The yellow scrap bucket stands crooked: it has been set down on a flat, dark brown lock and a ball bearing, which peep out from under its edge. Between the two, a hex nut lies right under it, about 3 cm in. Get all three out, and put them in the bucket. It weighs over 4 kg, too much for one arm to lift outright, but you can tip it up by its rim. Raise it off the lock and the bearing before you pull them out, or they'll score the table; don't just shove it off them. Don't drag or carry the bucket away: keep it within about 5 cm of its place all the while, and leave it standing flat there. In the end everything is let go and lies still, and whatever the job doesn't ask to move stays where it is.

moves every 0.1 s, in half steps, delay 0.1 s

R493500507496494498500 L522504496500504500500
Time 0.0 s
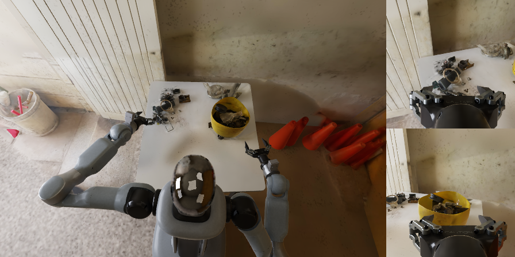C561 R587764385480527594598497521101e593771229 L434766429530558576593501463101e361716296

R486500516494488497500 L541506492500508500500
R482496522491482495488e588448529 L561512483498512502494
R478500524489480493488e602428533 L570514480498514502494
R482504524487482491491 L568514481498514502495
R482504524487482493490 L568516481498512502494
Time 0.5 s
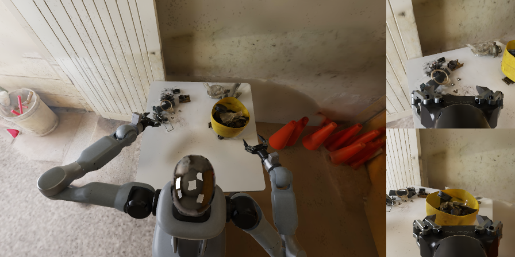C561 R583764390469535589594495534091e608762236 L446768426536558573589501455096e362706302

R479500526489480495492e580424550 L570514480498514502495
R481500526489480495494e580406552 L574512480498514502500
R494506515491488493500 L545508489498508500500
R492502515491488495491 L545510489500510502495
R482502520489482495491 L559514488500512502495
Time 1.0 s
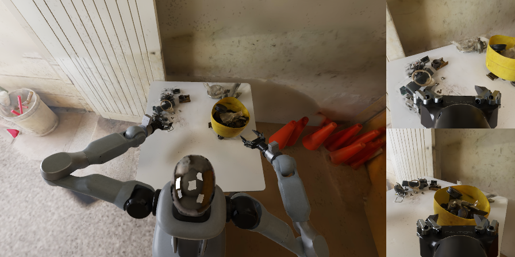C561 R578764395458544579587495549081e625746247 L461771422542559569585501447091e367694314

R481500526489480493494e553404565 L573516482498514502500
R492500517494488497500e534422539 L545508487500508500500
R492504517491488495492 L543512489500506500500
R484504520489484495492 L557518486498508500500
R481500526489480493494 L572520480498514502500
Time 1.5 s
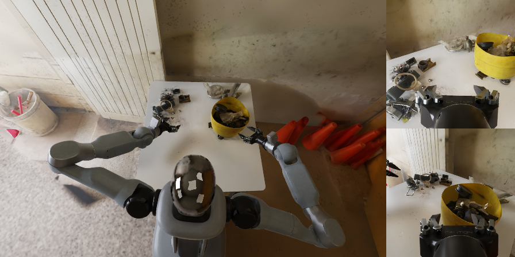C561 R573764400449552568579497562070e634728260 L475775419547560565580501440087e373688325

R492502517493488495500 L543512489500508502500
R494502519493490495491 L541516492500506500492
R484502520489484495491 L555522488500508500492
R481500526487480493494 L567526483500512502495
R494504517491488495500 L541514492500506502500
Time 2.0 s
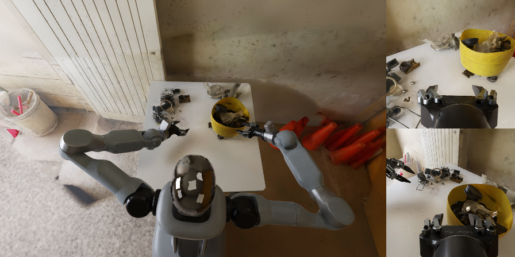C561 R568763405442559555568499573060e637710276 L490780416552561560574502433080e381685337

R494506517493488495491 L540518494500506500500
R484506520489484495491 L555524492500508500500
R483502526487480493494 L565532485498510502500
R494502519493488495500 L540516494
R494502521493490495492 L538520494500504500494
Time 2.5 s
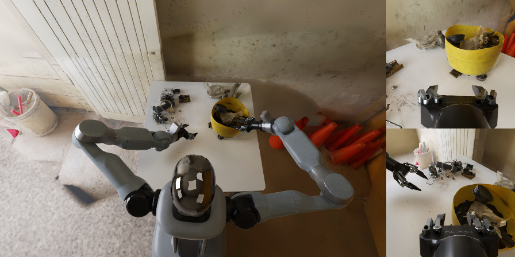C561 R563764409438566541557502582051e634694293 L503786412556562556570502428080e391686349

R484502522489484495492 L551528493500506500494
R479496530489480493494 L565536485500508500500
R492500521493490495500 L538518496
R488508521494490497491 L539520492500506502500
R478516520489484495491 L551526493500506502500
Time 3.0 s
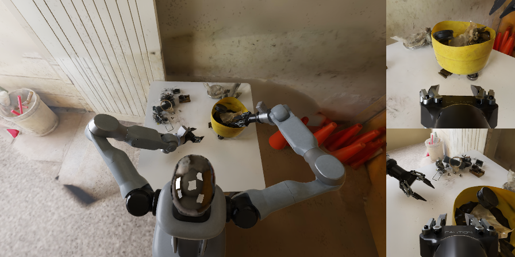C561 R559764414436572528546507588042e627685308 L514792410558562553566502425074e401689358

R473516527491482493494 L561532487500508500500
R486508522496488496500 L538522494
R489520513496494498500 L530516497500504500495
R487530509 L532516497500504500495
R480532504 L532516497
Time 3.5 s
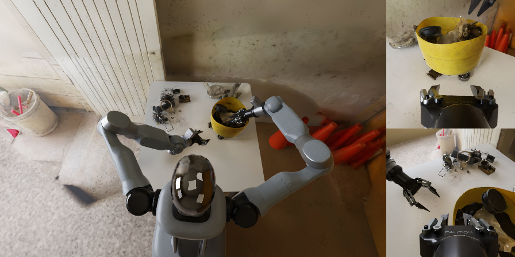C561 R555769418436575516537511592035e620683321 L525798407561562550562502422072e410693365

R484526504 L524512497
R486520501500498500500 L520508498500502500500
R488516501 L516508498
R490514501 L514506501
R492512503498498500500 L514506499500502500500
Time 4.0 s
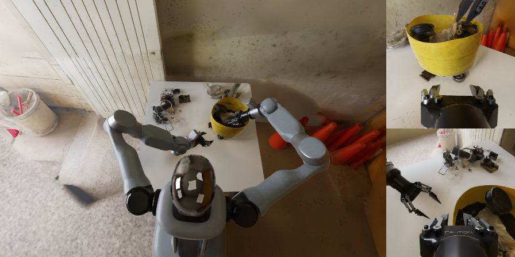C561 R552774419437576516536511593035e619685325 L530801406561562548561502421070e415696368

R490512501 L514506499
R492512503 L514506499
R496508502 L510504499
R496504500 L504500502
hold
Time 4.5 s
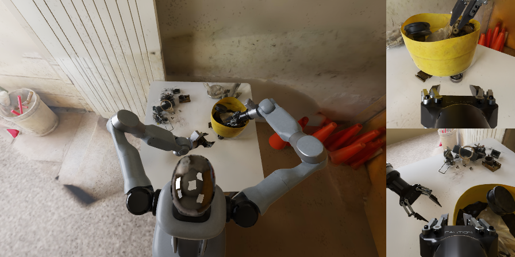C561 R550777419436576514535512593035e618686327 L533803406562562548560502420070e417697369

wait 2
R492518499
R490536497500504502500
R485556492500504502495
R485564490500504502495
R489554489498502500494
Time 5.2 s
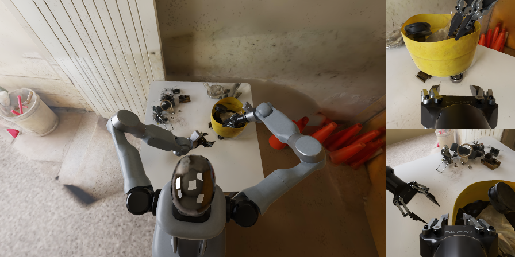C561 R548785419436575517537511592033e618688328 L533803406562562548560502420070e417697369

R493542493
R498520498500500500469
R500508498500500500471
R502500502500500500482
hold
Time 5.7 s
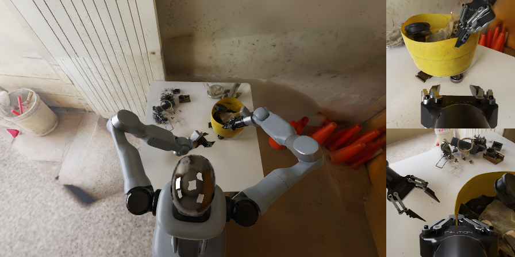C561 R547792418436575517538512592005e618691329 L533803406562562548560502420070e417697369

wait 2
R500494504 L502502502
R499488508498500500496 L506504503
R496482515496500498496 L511508505
R494478519494502497496 L513510507
R496476521494500499496 L515514508500496502500
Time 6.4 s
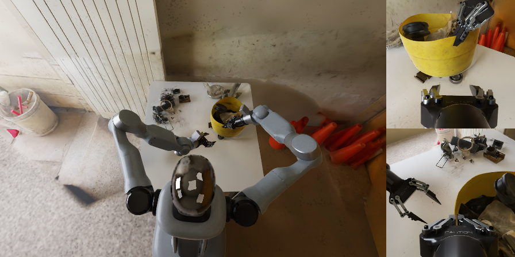C561 R546791418437576514538515591005e617691331 L535804407562562548560502420070e419698370

R500474520494500503495 L519514512
R502470522496502504495 L525518511500496500500
R505466526497502506495 L526522517
R505464528499502508494 L526522513498496500494
R503466528499502508494 L522516516500494500494
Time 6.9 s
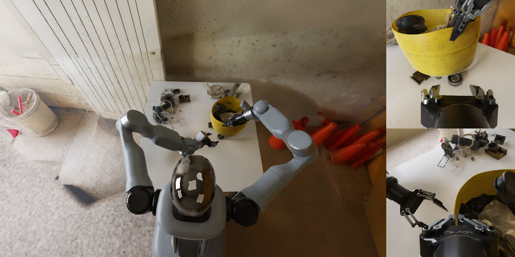C561 R547788419436577507537523590006e613690335 L540809409560563550563502422069e426703373

R501470526 L515510512
R501472526500502504494 L513510507
R503470524501502506494 L511508507500498502500e500524502
R503470524501502506494 L511510505e500528502
R500474522 L509506505
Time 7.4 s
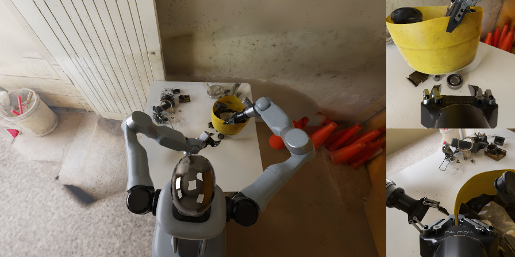C561 R548786421434575504536528589006e612691337 L544812411558563551565502424065e430707375

R500474522502502504494 L505506510500498500500
R500472522501502506494 L509508505
R500472520 L506506503
R500476518 L502502504e494516501
R498480516 Le492514499
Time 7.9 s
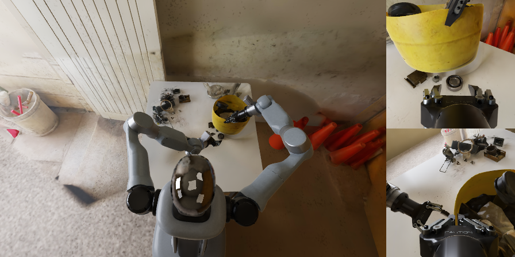C561 R549784422432574502536530588006e611692339 L546813412558563552565502424065e431710375

R498480516
R498480516
R498480516
R496480517
R496480517
R498480516
R498480516
R498480516
R498480516
R498480516
R498480516
R496480517 L511512509500498500500
R496480517 L522522520
R498480516 L528526519
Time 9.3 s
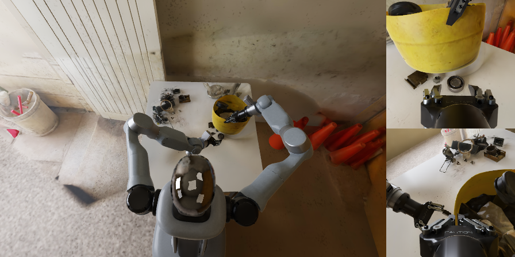C561 R549784422432573502536531588006e611692339 L547815414557563552566503425065e431713375

R498480516 L526522521
R498480516 L515514512498500500460e504528502
R498480516 L506506503498500500460e496520498
R498480516 L502500500500498498460
R496480517 L502500500500498500460
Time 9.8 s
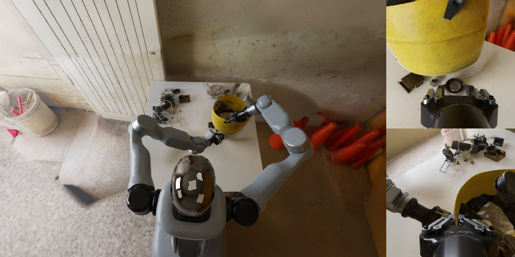C561 R549784422432573502536531588006e611692339 L551818417557564552566502425046e434718376

R496480517 L502500498500500500460
R498480516 L502500496500502500460
R498480516 L488486477
R498480516 L476476460
R498480516 L478476462
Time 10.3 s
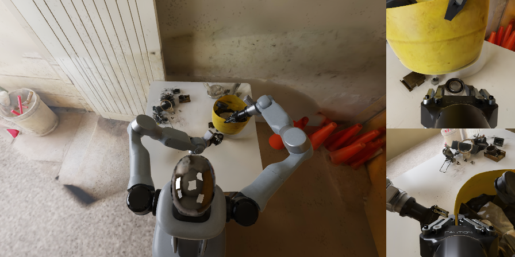C561 R549784422432573502536531588006e611692339 L549817416556564553567503426046e432717375

R498480516 L479458458e461482492
R496480517 L473430457e450466487
R496480517 L489446471
R498480516 L504482483
R498480516 L501502492
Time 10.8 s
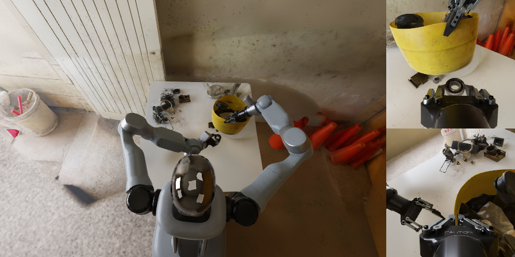C561 R549784423432573502536531588006e611692339 L544806409557563553567503426046e424711373

R498480516 L501502494
R498480516 L502502496
R498480516 L502502496
R498480516 L502502496
R496480517 L502502496
R496480517 L502502496
R498480516 L502502496
R498480516
R498480516
R498480516
R498480516
R498480516
R498480516 L480476518498508498490
R496480517 L460452536496514498490
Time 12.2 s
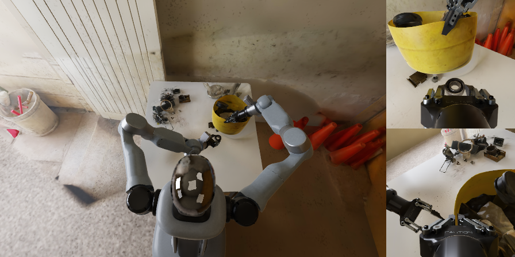C561 R549784423432573502536531588006e611692339 L544806407558564551565501424046e422710373

R496480517 L439430567498516498490
R498480516 L441428567496520498490
R498480516 L440426581496520498490
R498480516 L449426586498518498490
R498480516 L460428597498516498490
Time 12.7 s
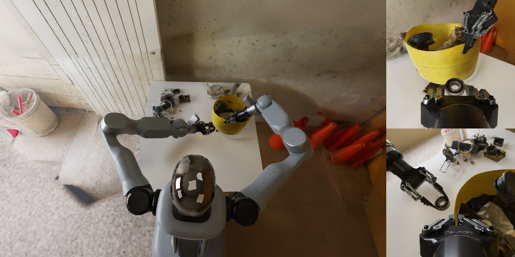C561 R549784423432573502536531588006e611692339 L532790420567565535549496413046e408698365

R498480516 L468430600498516498490
R498480516 L479432609500516500490
R496480517 L488432610500514500490
R496480517 L506444598500510498490
R498480516 L517456587500508498490
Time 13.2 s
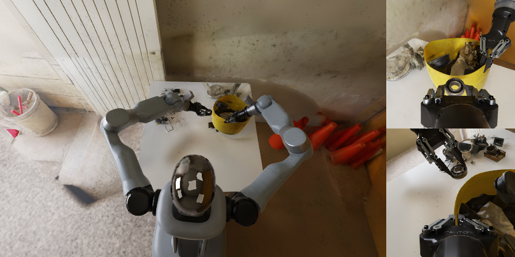C561 R549784423432573502536531588006e611692339 L528775442573566521534492406046e413693366

R498480516 L523468568498510498490
R498480516 L540482550500506500490
R498480516 L556496536502502500490
R498480516 L572506516500506498490
R498480516 L541502512
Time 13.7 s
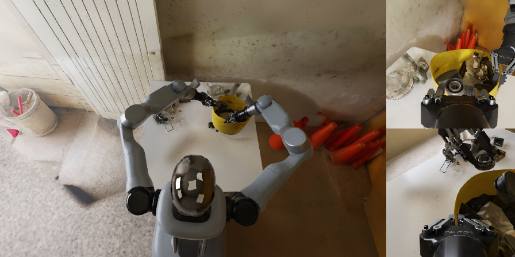C561 R549784423432573502536531588006e611692339 L539771453574565514526491404046e430696373

R498480516 L538498514
R496480517 L552502515500502500490
R496480517 L577510506
R498480516 L545504507
R498480516 L535508510500500498490
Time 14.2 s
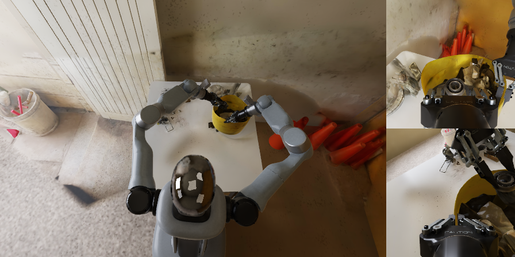C561 R549784423432573502536531588006e611692339 L553774454575566511523491403046e444701376

R498480516 L548520513500502498490
R498480516 L559526502
R498480516 L546534501
R498480516 L529540509e534550500
R498480516 L521536504e520552502
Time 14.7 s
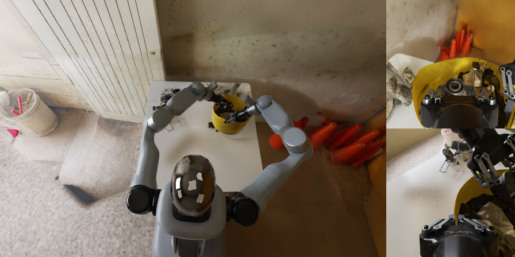C561 R549784423432573502536531588006e611692339 L564781455575565510522491403046e455709376

R498480516 L518528500
R498480514 L512522503
R498480514 L508522501e502552498
R496480517 L506506501498500498514e500540498
R496480517 L504486504498500496513
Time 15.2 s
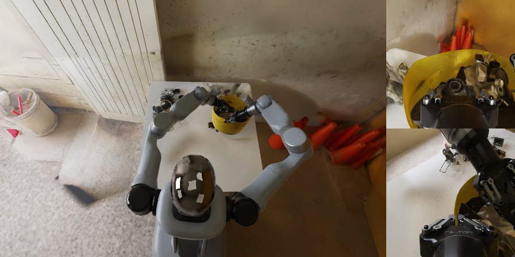C561 R549784423432573502536531588006e611692339 L568790454575566510521491403047e457720376

R498480516 L497488508500500500511
R498480516 L500488502
R498480516 L494470505
R498480516 L489452507
R498480516 L491460509
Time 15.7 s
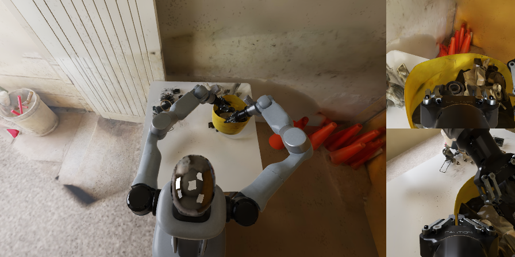C561 R549784423432573502536531588006e611692339 L568785455575565510521490403058e457721376

R498480516 L494486505
R498480516 L498504498
R498480516
R498480516
R498480516
R498480514
R498480514
R496480517
R496480517
R498480516
R498480516
R498480516
R498480516 L474478501
R498480514 L446456500500498500500
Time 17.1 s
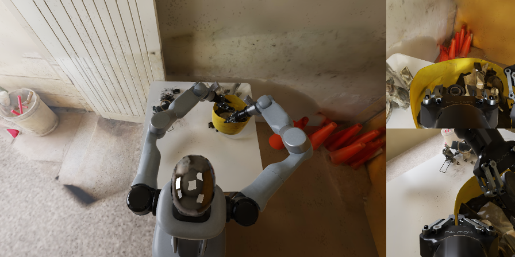C561 R549784423432573502536531588006e611692339 L567782455575565509521490403058e454719376

R498480514 L430452503504496498496
R496480517 L435466493504496498500
R496480517 L440480482502498498500
R498480516 L466482487
R498480516 L463484492502498498495e455472491
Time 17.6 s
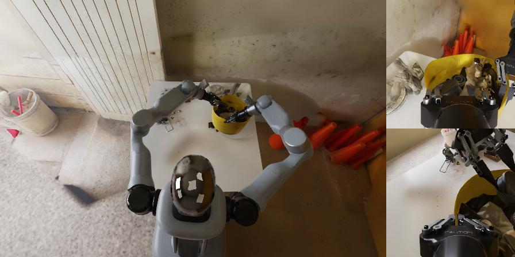C561 R549784423432573502536531588006e611692339 L549774456575564513525491404055e435713376

R498480514 L449484489502496498495e440468486
R498480514 L423486496504494500500
R496480517 L455494495
R496480517 L467504477504496498494
R498480514 L456510466506492495495
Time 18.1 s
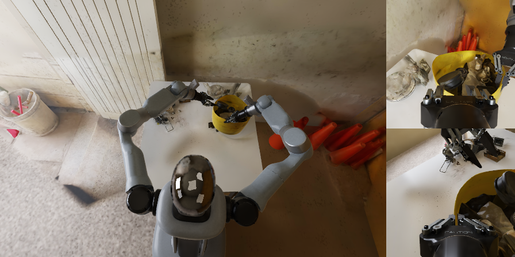C561 R549784423432573502536531588006e611692339 L537771454576563518529492405050e421709372

R498480514 L440514462506490495500e414490463
R496480517 L464528449506488495494e428496465
R498480516 L483542439508488495494
R498480514 L493552430506490495500
R498480514 L497534452502494498500
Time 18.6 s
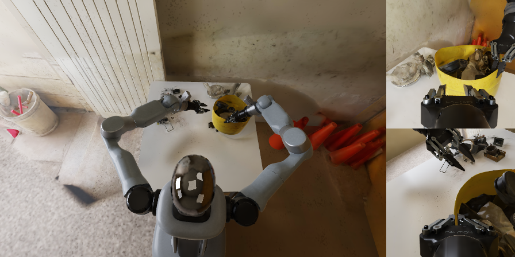C561 R549784423432573502536531588006e611692339 L526778445575558531540497408041e403711365

R496480517 L504528457504494496500
R496480517 L502536458507490493500
R498480514 L500556440504488496500
R498480514 L504534457502494498500
R498480516 L512530459504496496495
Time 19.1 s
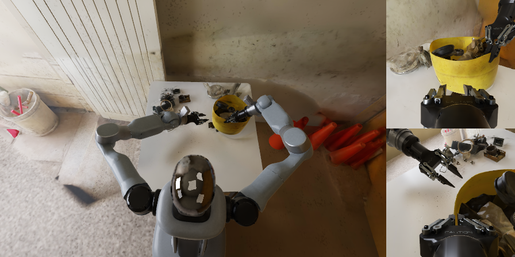C561 R549784423432573502536531588006e611692339 L526789435574554540548499412040e396718360

R498480516 L510538463508490495495
R498480514 L514560442504488496500e504522502
R498480514 L512534463502494498500e509502505
R498480516 L518536466502496498500
R498480516 L523542473506492495500
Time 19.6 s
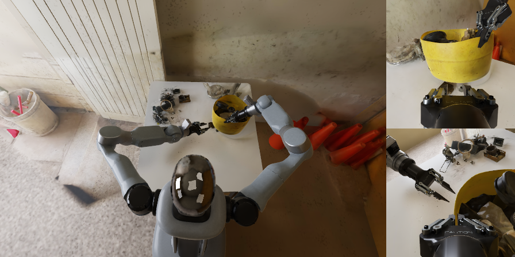C561 R549784423432573502536531588006e611692339 L528798427572550548555501417036e397722360

R498480514 L528562457502492498500
R498480514 L517538472e530500521
R498480516 L521522492502498498500e537484526
R498480516 L521520510
R498480514 L519528508
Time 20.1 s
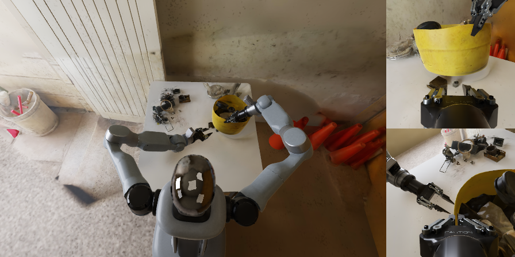C561 R549784423432573502536531588006e611692339 L533808421571547553559501419036e403726364

R498480514 L513522511
R498480514 L513516509e532488519
R498480514 L511512507e532482519
R498480516 L509510507502498500500
R498480516 L507510507
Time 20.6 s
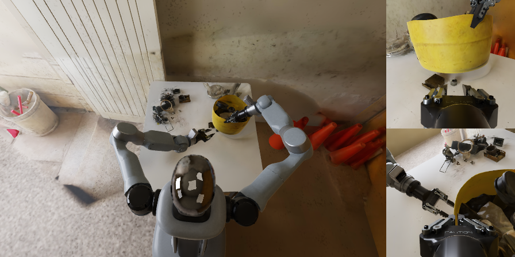C561 R549784423432573502536531588006e611692339 L537812423571547553559501420036e410726368

R498480514 L509512505e523492512
R498480514 L509508507e526486513
R496480517 L505504506
R496480517
R498480514
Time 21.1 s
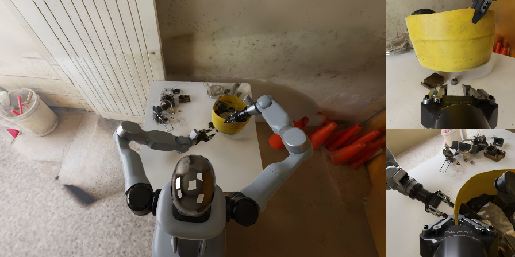C561 R549784423432573502536531588006e611692339 L538815424570547554560501420036e415725370

R498480514
R498480514
R498480514
R498480514
R498480514
R498480514
R498480516
R498480516
R498480514
R498480514
R498480514 L515508510
R498480516 L531516523
R496480517 L535518526
R498480514 L531516529e548502515
R498480514 L516510518502500500464e533494511
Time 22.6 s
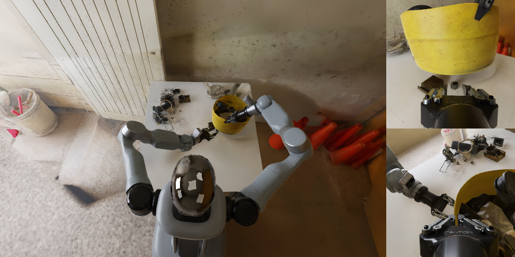C561 R549784423432573502536531588006e611692339 L544817428570546554560501420036e420727372

R498480514 L505504506502500502464
R498480514 L496504500500500502476
R498480514 L498504498500500500482
R498480514 L498504498500500500482
R498480514 L498504498500500500482
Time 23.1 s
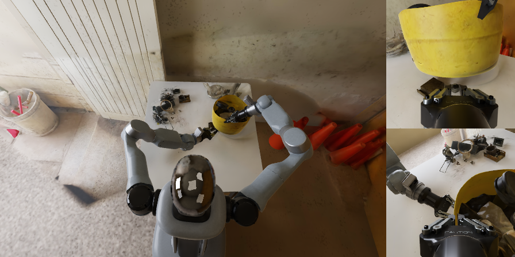C561 R549784423432573502536531588006e611692339 L545818430570546554560502420019e423726373

R498480514 L487492487
R496480517 L474482479
R496480517 L465476470
R498480514 L464478468
R498480514 L469482469e475468493
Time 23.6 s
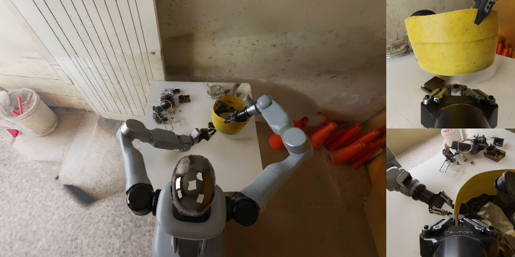C561 R549784423432573502536531588006e611692339 L540814426570546555561502420019e419722371

R498480514 L480486478e488472497
R498480514 L482470480
R498480514 L476454478
R498480514 L485464488
R498480514 L497490490
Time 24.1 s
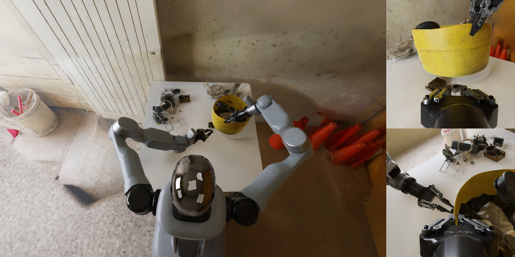C561 R549784423432573502536531588006e611692339 L534807422570545555560502420019e413715369

R498480514 L499504494
R498480514 L500504496
R498480514
R498480514
R498480516
R498480514
R498480514
R498480516
R496480515
R498480514
R498480514
R498480514 L488466515493506507490
R498480514 L477432529487512513490
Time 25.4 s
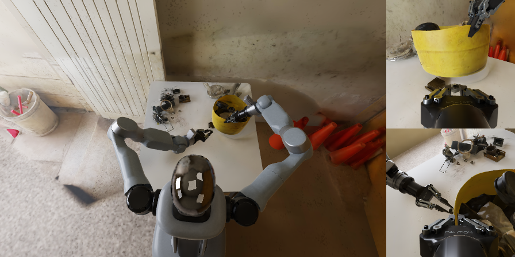C561 R549784423432573502536531588006e611692339 L534807420570548552559501419019e411712369

R498480514 L474388557489512513490
R498480514 L478390555485514514490
R498480514 L485386566487514513490
R498480514 L490390572487512513490
R498480514 L514396579487512513490
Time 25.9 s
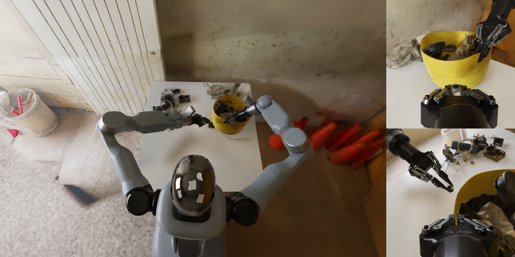C561 R549784423432573502536531588006e611692339 L528784430568565534548496412019e409693364

R498480514 L533402583489510513490
R498480514 L554442569495506509490
R498480514 L562476552498502502490
R498480514 L566506531494504503490
R498480514 L545500523e566496513
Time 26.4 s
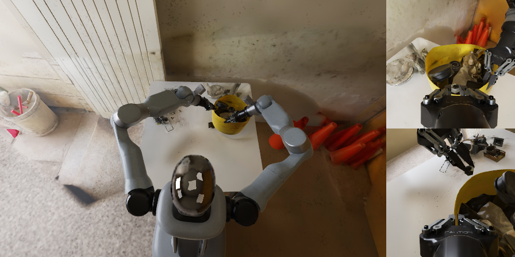C561 R549784423432573502536531588006e611692339 L539771444564573523541493409019e426685369

R498480514 L545504523500500500490e562498512
R498480514 L549522523498500504490
R498480514 L562530516
R498480514 L552538513498502500490
R498480514 L537546510
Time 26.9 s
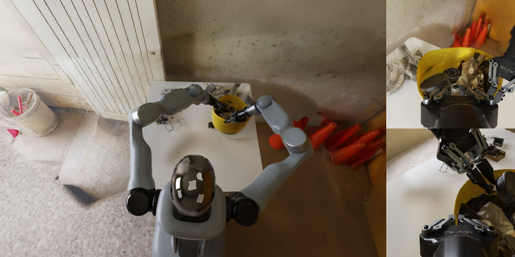C561 R549784423432573502536531588006e611692339 L553776448563575520540492409019e443689373

R498480514 L525538507
R498480514 L517534504
R498480514 L513532507
R498480514 L510532501
R498480514 L506512501500500500514
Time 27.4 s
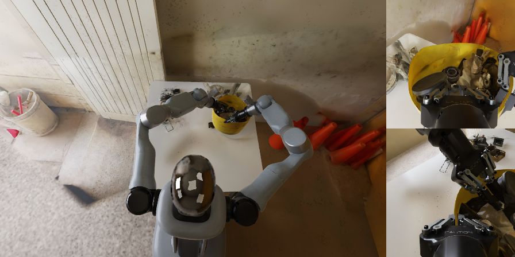C561 R549784423432573502536531588006e611692339 L558787448563575520539491409019e449696375

R498480514 L503494506502500500513
R498480514 L500490504502500500511e492508503
R498480514 L502488504e492508503
R498480514 L498468504
R498480514 L492450505
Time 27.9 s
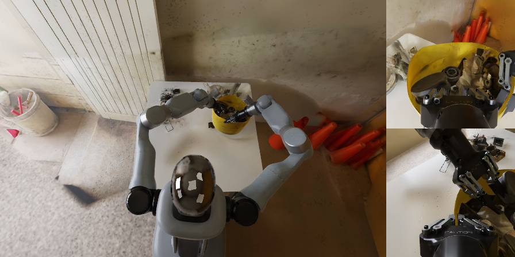C561 R549784423432573502536531588006e611692339 L558787448563575520539492408031e448698375

R498480514 L495458507
R498480514 L500482502
R498480514 L502500496
R498480514
R498480514
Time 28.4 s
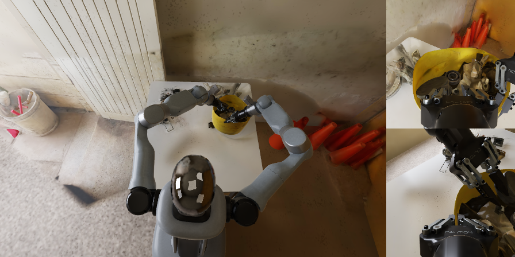C561 R549784423432573502536531588006e611692339 L557781449563575521539492408031e446694374

R498480514
R498480514
R498480514
R498480514
R498480514
R498480514
R498480514
R498480514
R498480514 L475482495
R498480514 L449464489500502498500
R498480514 L432462489504504496510
R498480514 L432476483505506493510
R498480514 L437486477501508494507
R498480514 L435502479505510489514
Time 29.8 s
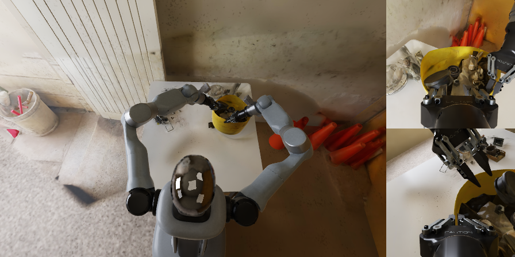C561 R549784423432573502536531588006e611692339 L544774446567572519536492407040e433690372

R498480514 L436518481508514485512
R498480514 L441532478505512487508
R498480514 L462546484505512487510
R498480514 L474556487508516483509
R498480514 L473564491507514487506
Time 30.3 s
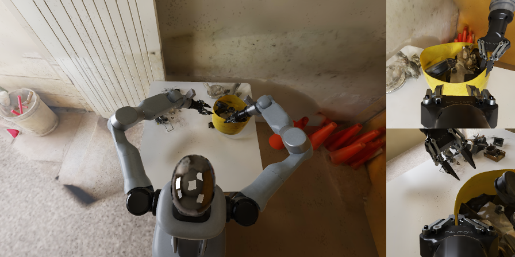C561 R549784423432573502536531588006e611692339 L533778442578561515523494403056e418695369

R498480514 L470562499507510487506
R498480514 L476558501508512485505
R498480514 L470570497506512485500
R498480514 L476568501507510487500
R498480514 L482568502507508489500
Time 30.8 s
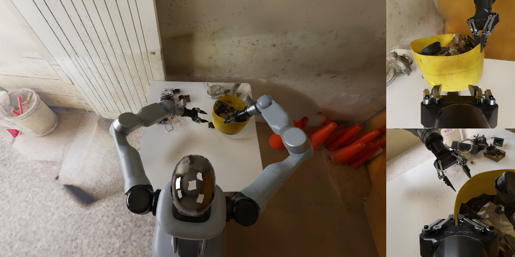C561 R549784423432573502536531588006e611692339 L527795439587549508510498401064e416710371

R498480514 L490562499507508489500
R498480514 L496536502505506493500
R498480514 L509524507
R498480514 L521518508
R498480514 L522526502502502498500
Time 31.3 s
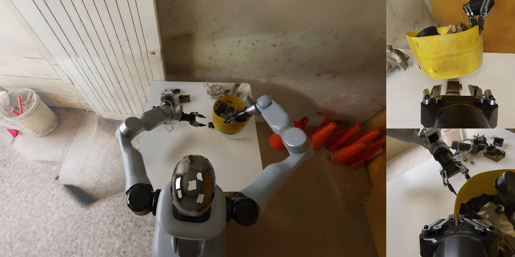C561 R549784423432573502536531588006e611692339 L526806438590543505505501400064e419722372

R498480514 L517522504
R498480514 L511514507e523508506
R498480514 L511508505e521502506
R498480514 L508514501
R498480514 L508512503
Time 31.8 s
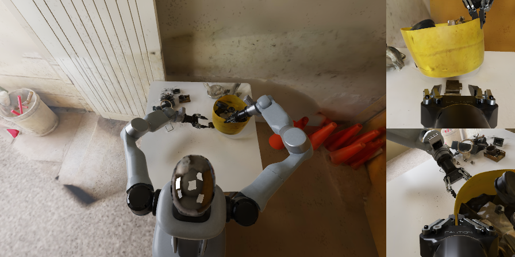C561 R549784423432573502536531588006e611692339 L530811438591542504504502400064e424725373

R498480514 L508514501500500498500
R498480514 L508512503
R498480514 L504506502
R498480514 L502498504
R498480514 L500498504
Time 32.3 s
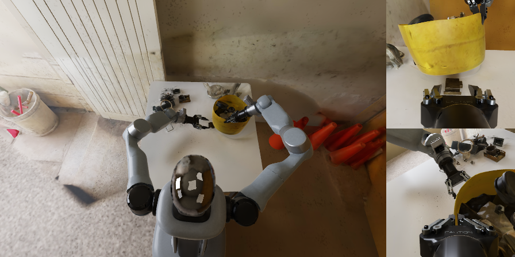C561 R549784423432573502536531588006e611692339 L531814438591542504504501400064e426728373

R498480514 L502498502
R498480514 L502498502
R498480514
R498480514
R498480514
R498480514
R498480514
R498480514
R498480514
R498480514
R498480514 L516510500
R498480514 L532522503
R498480514 L538526502
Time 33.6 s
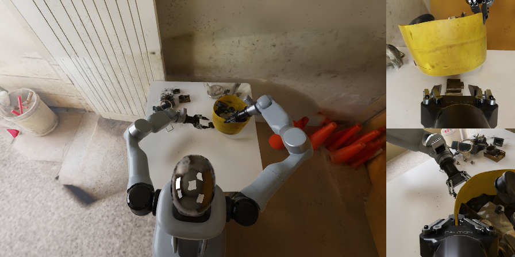C561 R549784423432573502536531588006e611692339 L534814439591541504504502400064e428729373

R498480514 L533524507
R498480514 L515512508502500500460
R498480514 L505504506502500500460
R498480514 L496498504502500502460
R498480514 L498500502500500502460
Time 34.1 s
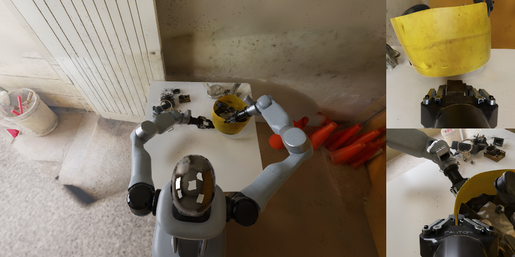C561 R549784423432573502536531588006e611692339 L539818439591541504503502400042e434733374

R498480514 L498500500500500500460
R498480514 L496500500500500500460
R498480514 L480490498
R498480514 L463480496
R498480514 L447472498
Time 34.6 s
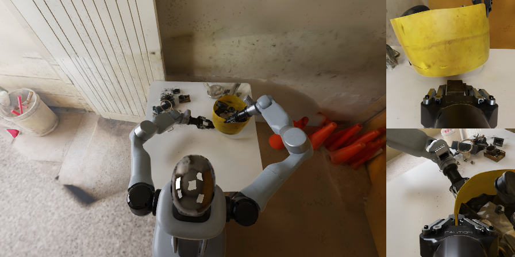C561 R549784423432573502536531588006e611692339 L537817439591541504503502400042e432732374

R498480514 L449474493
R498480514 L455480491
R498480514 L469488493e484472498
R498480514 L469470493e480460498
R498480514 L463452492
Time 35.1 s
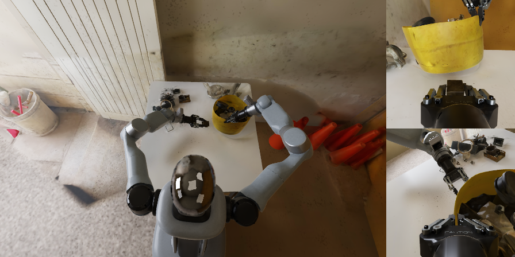C561 R549784423432573502536531588006e611692339 L526812438591541504503502400042e423725373

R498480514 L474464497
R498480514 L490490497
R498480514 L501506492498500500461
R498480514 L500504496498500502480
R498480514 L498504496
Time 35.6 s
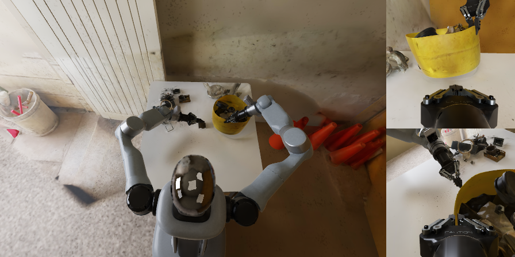C561 R549784423432573502536531588006e611692339 L523806438591541504504502400001e419720372

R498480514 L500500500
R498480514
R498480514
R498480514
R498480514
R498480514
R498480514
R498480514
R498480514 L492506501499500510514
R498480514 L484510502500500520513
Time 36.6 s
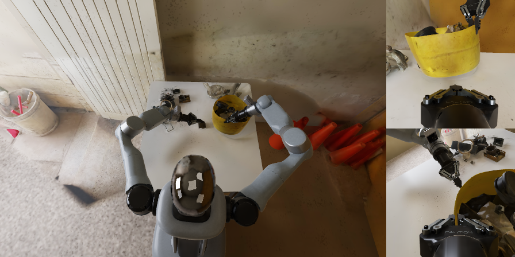C561 R549784423432573502536531588006e611692339 L522806438590543504504502400001e420718372

R498480514 L480510502501500526528
R498480514 L477516496499502530521
R498480514 L479516496499502528531
R498480514 L484510498499500524521
R498480514 L486510498498500520513
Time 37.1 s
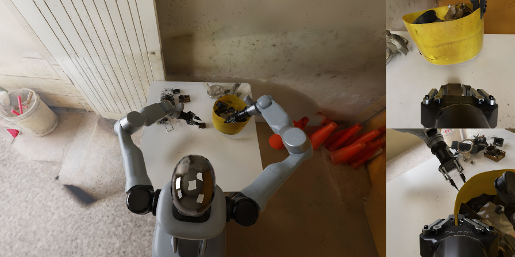C561 R549784423432573502536531588006e611692339 L517809439577563504503502400040e422708373

R498480514 L494506497499502512500
R498480514 L494506499499502510519
R498480514 L488510499499500514518
R498480514 L488506501500500516513
R498480514 L490506499500500516500
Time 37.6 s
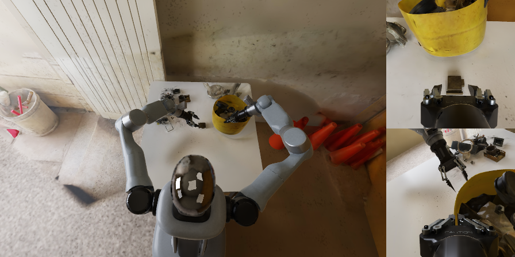C561 R549784423432573502536531588006e611692339 L513811439568573503503502400064e425703373

R498480514 L494506497501502510500
R498480516
R498480514
R498480514
R498480514
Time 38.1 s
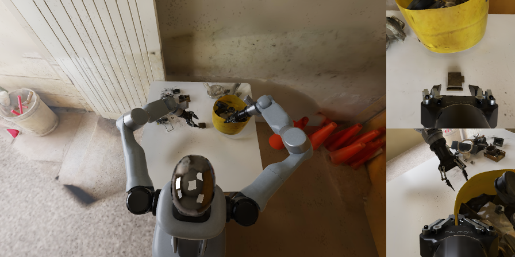C561 R549784423432573502536531588006e611692339 L512812439563577503502502400066e427701373

R498480514
R498480514
R498480514
R498480514
R498480514
R498480514
R498480514
R498480514
R498480514 L516514498498498500500
R498480514 L530528497
R498480514 L535534492
R498480514 L532526497500498498500
R498480514 L518512502500498498460
R498480514 L508502501500498500460
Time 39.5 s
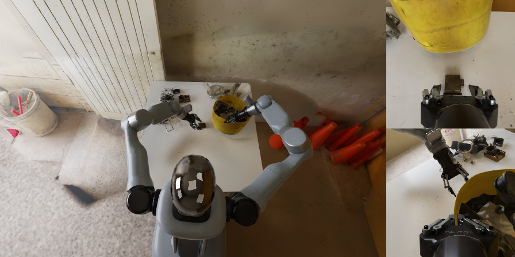C561 R549784423432573502536531588006e611692339 L518819437563577503503501400061e431705375

R498480514 L502496504500498500460
R498480514 L504496502500500500460
R498480514 L504496502500500498460
R498480514 L504496502500500498460e494506499
R498480514 L502474502
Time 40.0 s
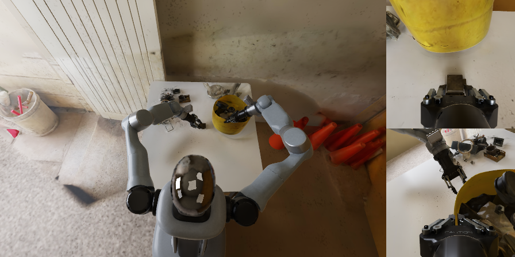C561 R549784423432573502536531588006e611692339 L519819437563577504504502400042e431705375

R498480514 L500452502
R498480514 L502426504
R498480514 L506418499
R498480514 L506448499
R498480514 L504480498
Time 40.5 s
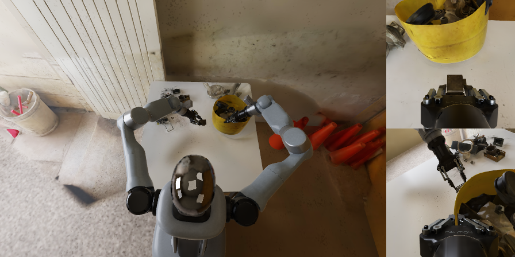C561 R549784423432573502536531588006e611692339 L519806438563577504504502400042e428698373

R498480514 L502500496
R498480514
R498480514
R498480514
R498480514
R498480514
R498480514
R498480514
R498480514
R498480514
R498480514
R496482515504502500494 L482480486500494504490
R495484513504500498494 L463462474499486506490
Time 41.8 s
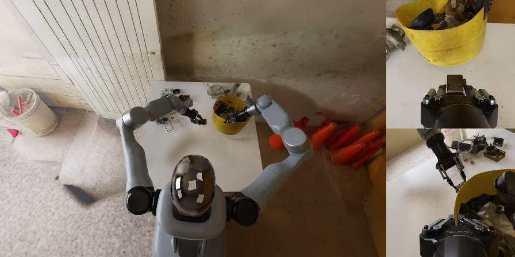C561 R549784423432573502536531588006e611692339 L518805437563577504505501400042e427696372

R495484511 L465460472498488504490
R493486509506500499494 L468466465497488506490
R493490507508500499494 L468458461497484508490
R492492505510500497494 L468444461499482508490
R493488507508500499494 L481470470498490504490
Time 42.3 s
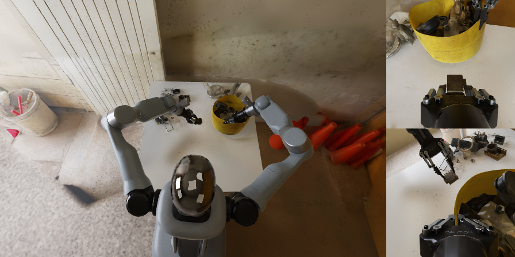C561 R548786422435576503536528589007e611692339 L509793432557581512520501402042e417683364

R492488505508502499494 L497468470498490504490
R492492505510502497494 L501452472499484506490
R490496501510500497494 L509430469499484508490
R490496503512500497494 L530444477499486508490
R490496503512500497494 L551452493499486506490
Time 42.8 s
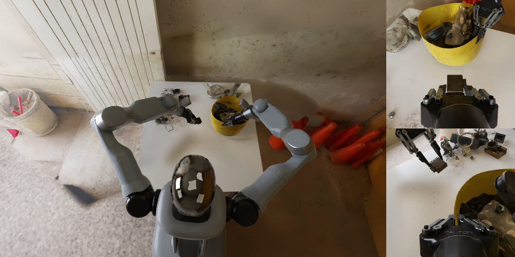C561 R547789420438578507537522590007e612691336 L508781425550584518533501406042e414672357

R490496503512500497494 L560458498499488506490
R490496503510500497494 L560472516500492504490e577462504
R490496503510500499494 L563488529502496502490e586474511
R490498505510500499494 L558500538502496504490
R493490507506500499494 L533500527
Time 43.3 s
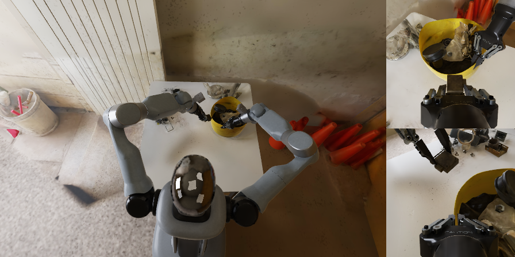C561 R546794418441580511538515591007e614690334 L524774427546586521541500409042e429665358

R495492507506500499493 L537504526502496502490
R494498505508500499493 L550510535
R494502503508500499493 L562512532500498502490
R494502503506500499493 L550526531
R496508500 L541540530
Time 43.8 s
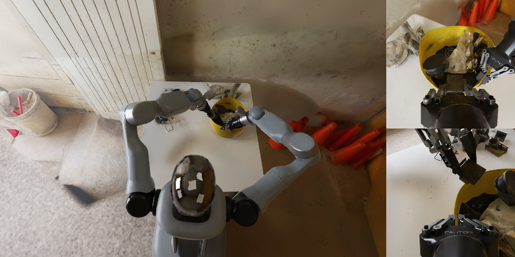C561 R545796418442581514538511592007e615690333 L536777434544587522543501410042e441670364

R496508500 L526538519502498502490
R498508498 L518532514
R498506498 L511532513
R498506498 L509538507
R498506498 L505528510
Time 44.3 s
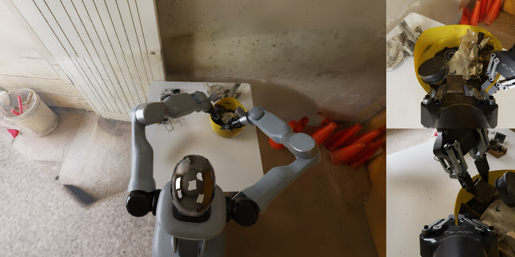C561 R545796418442580515538510592006e616690332 L543786437544587523544501410042e448677368

R498506498 L503520510e497526512
R498506498 L503516508e493524511
R498506498 L505514506
R498506498 L503510508
R498506498 L503512506
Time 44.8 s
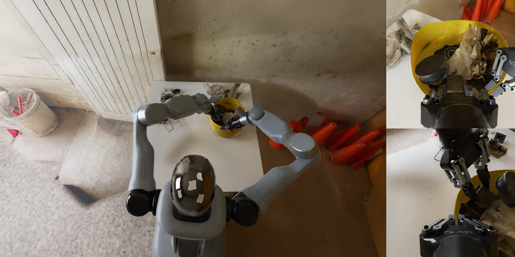C561 R545796418442580515538510592006e616690332 L544791438543587523544501410042e449682370

R498506498 L504514504
R498506498 L503510506
R498506498 L501504506e494512505
R498506498 L498502504e492510503
R498506498
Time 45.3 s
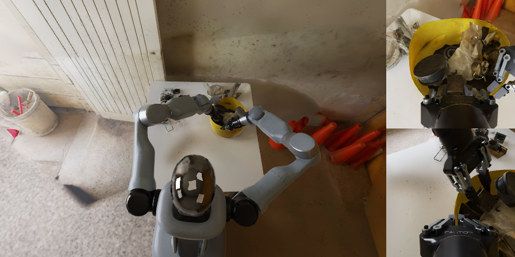C561 R545796418442580515538510592006e616690332 L545794438543587523544502410042e449684371

R498506498 L496500504
R498506498 L498498502
R498506498
R498506498
R498506498 L498500504
R498506498 L498500504
R498506498
R498506498
R498506498
R498506498
R498506498
R498506498502500500516 L498498500500500500514
R498504498502500500516 L500496500500500500513
R500498496500500498513 L500494500500500500511
R504490498500500498505 L500492498
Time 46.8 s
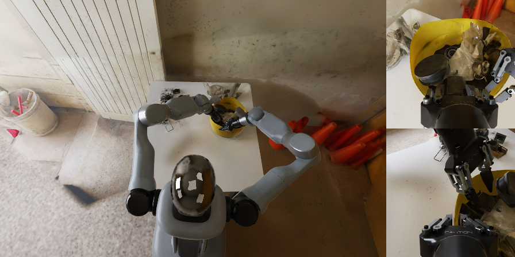C561 R545796418442580516538510592019e616690332 L545793439543587523544502410052e449684371

R516466496 L496470496
R527446493 L491448493
R539422492 L483424488
R545408487 L472416479
R545408489502500500508 L467420477
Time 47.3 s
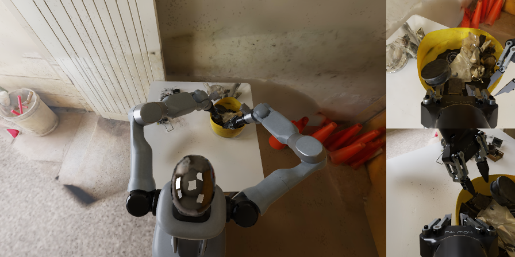C561 R551784416443580515538510592022e619686326 L542781438543587524544503410053e445677368

R539416492502500500508 L469430477
R524454495500502500506 L482466482
R510484503 L495492490e501484490
L501508490e508492497
L499504494
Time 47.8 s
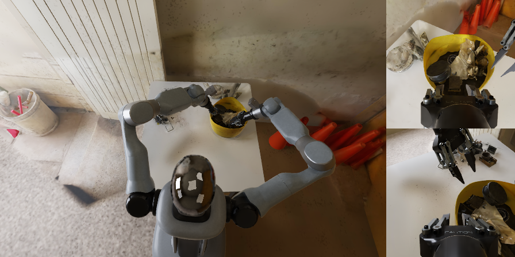C561 R557771414442580516539510592029e621682319 L537769435544587524544502410053e439669363

L500502496
L500502496
L500502496
L500502496
L500502496
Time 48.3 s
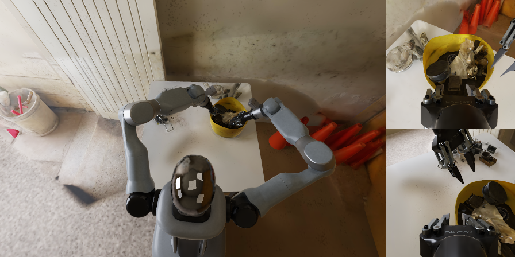C561 R557771414443580516539510592029e621682319 L537769435543587524544502410053e440669363

L500504496
hold
hold
hold
hold
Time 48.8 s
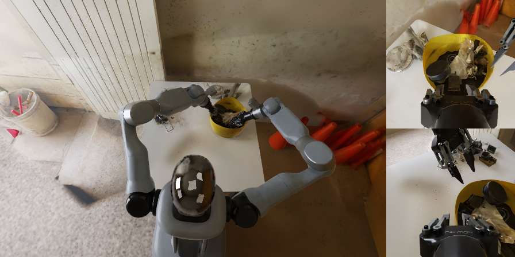C561 R557771414443580516539510592029e621682319 L537769435543587524544502410053e440669363

hold
hold
hold
hold
hold
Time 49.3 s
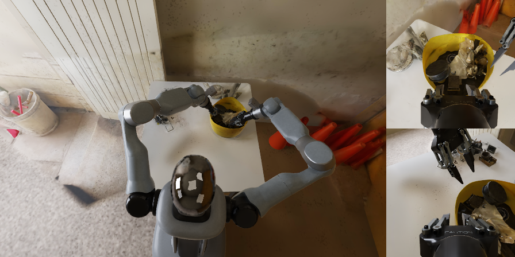C561 R557771414443580516539510592029e621682319 L537770435543587523544502410053e440669363

done
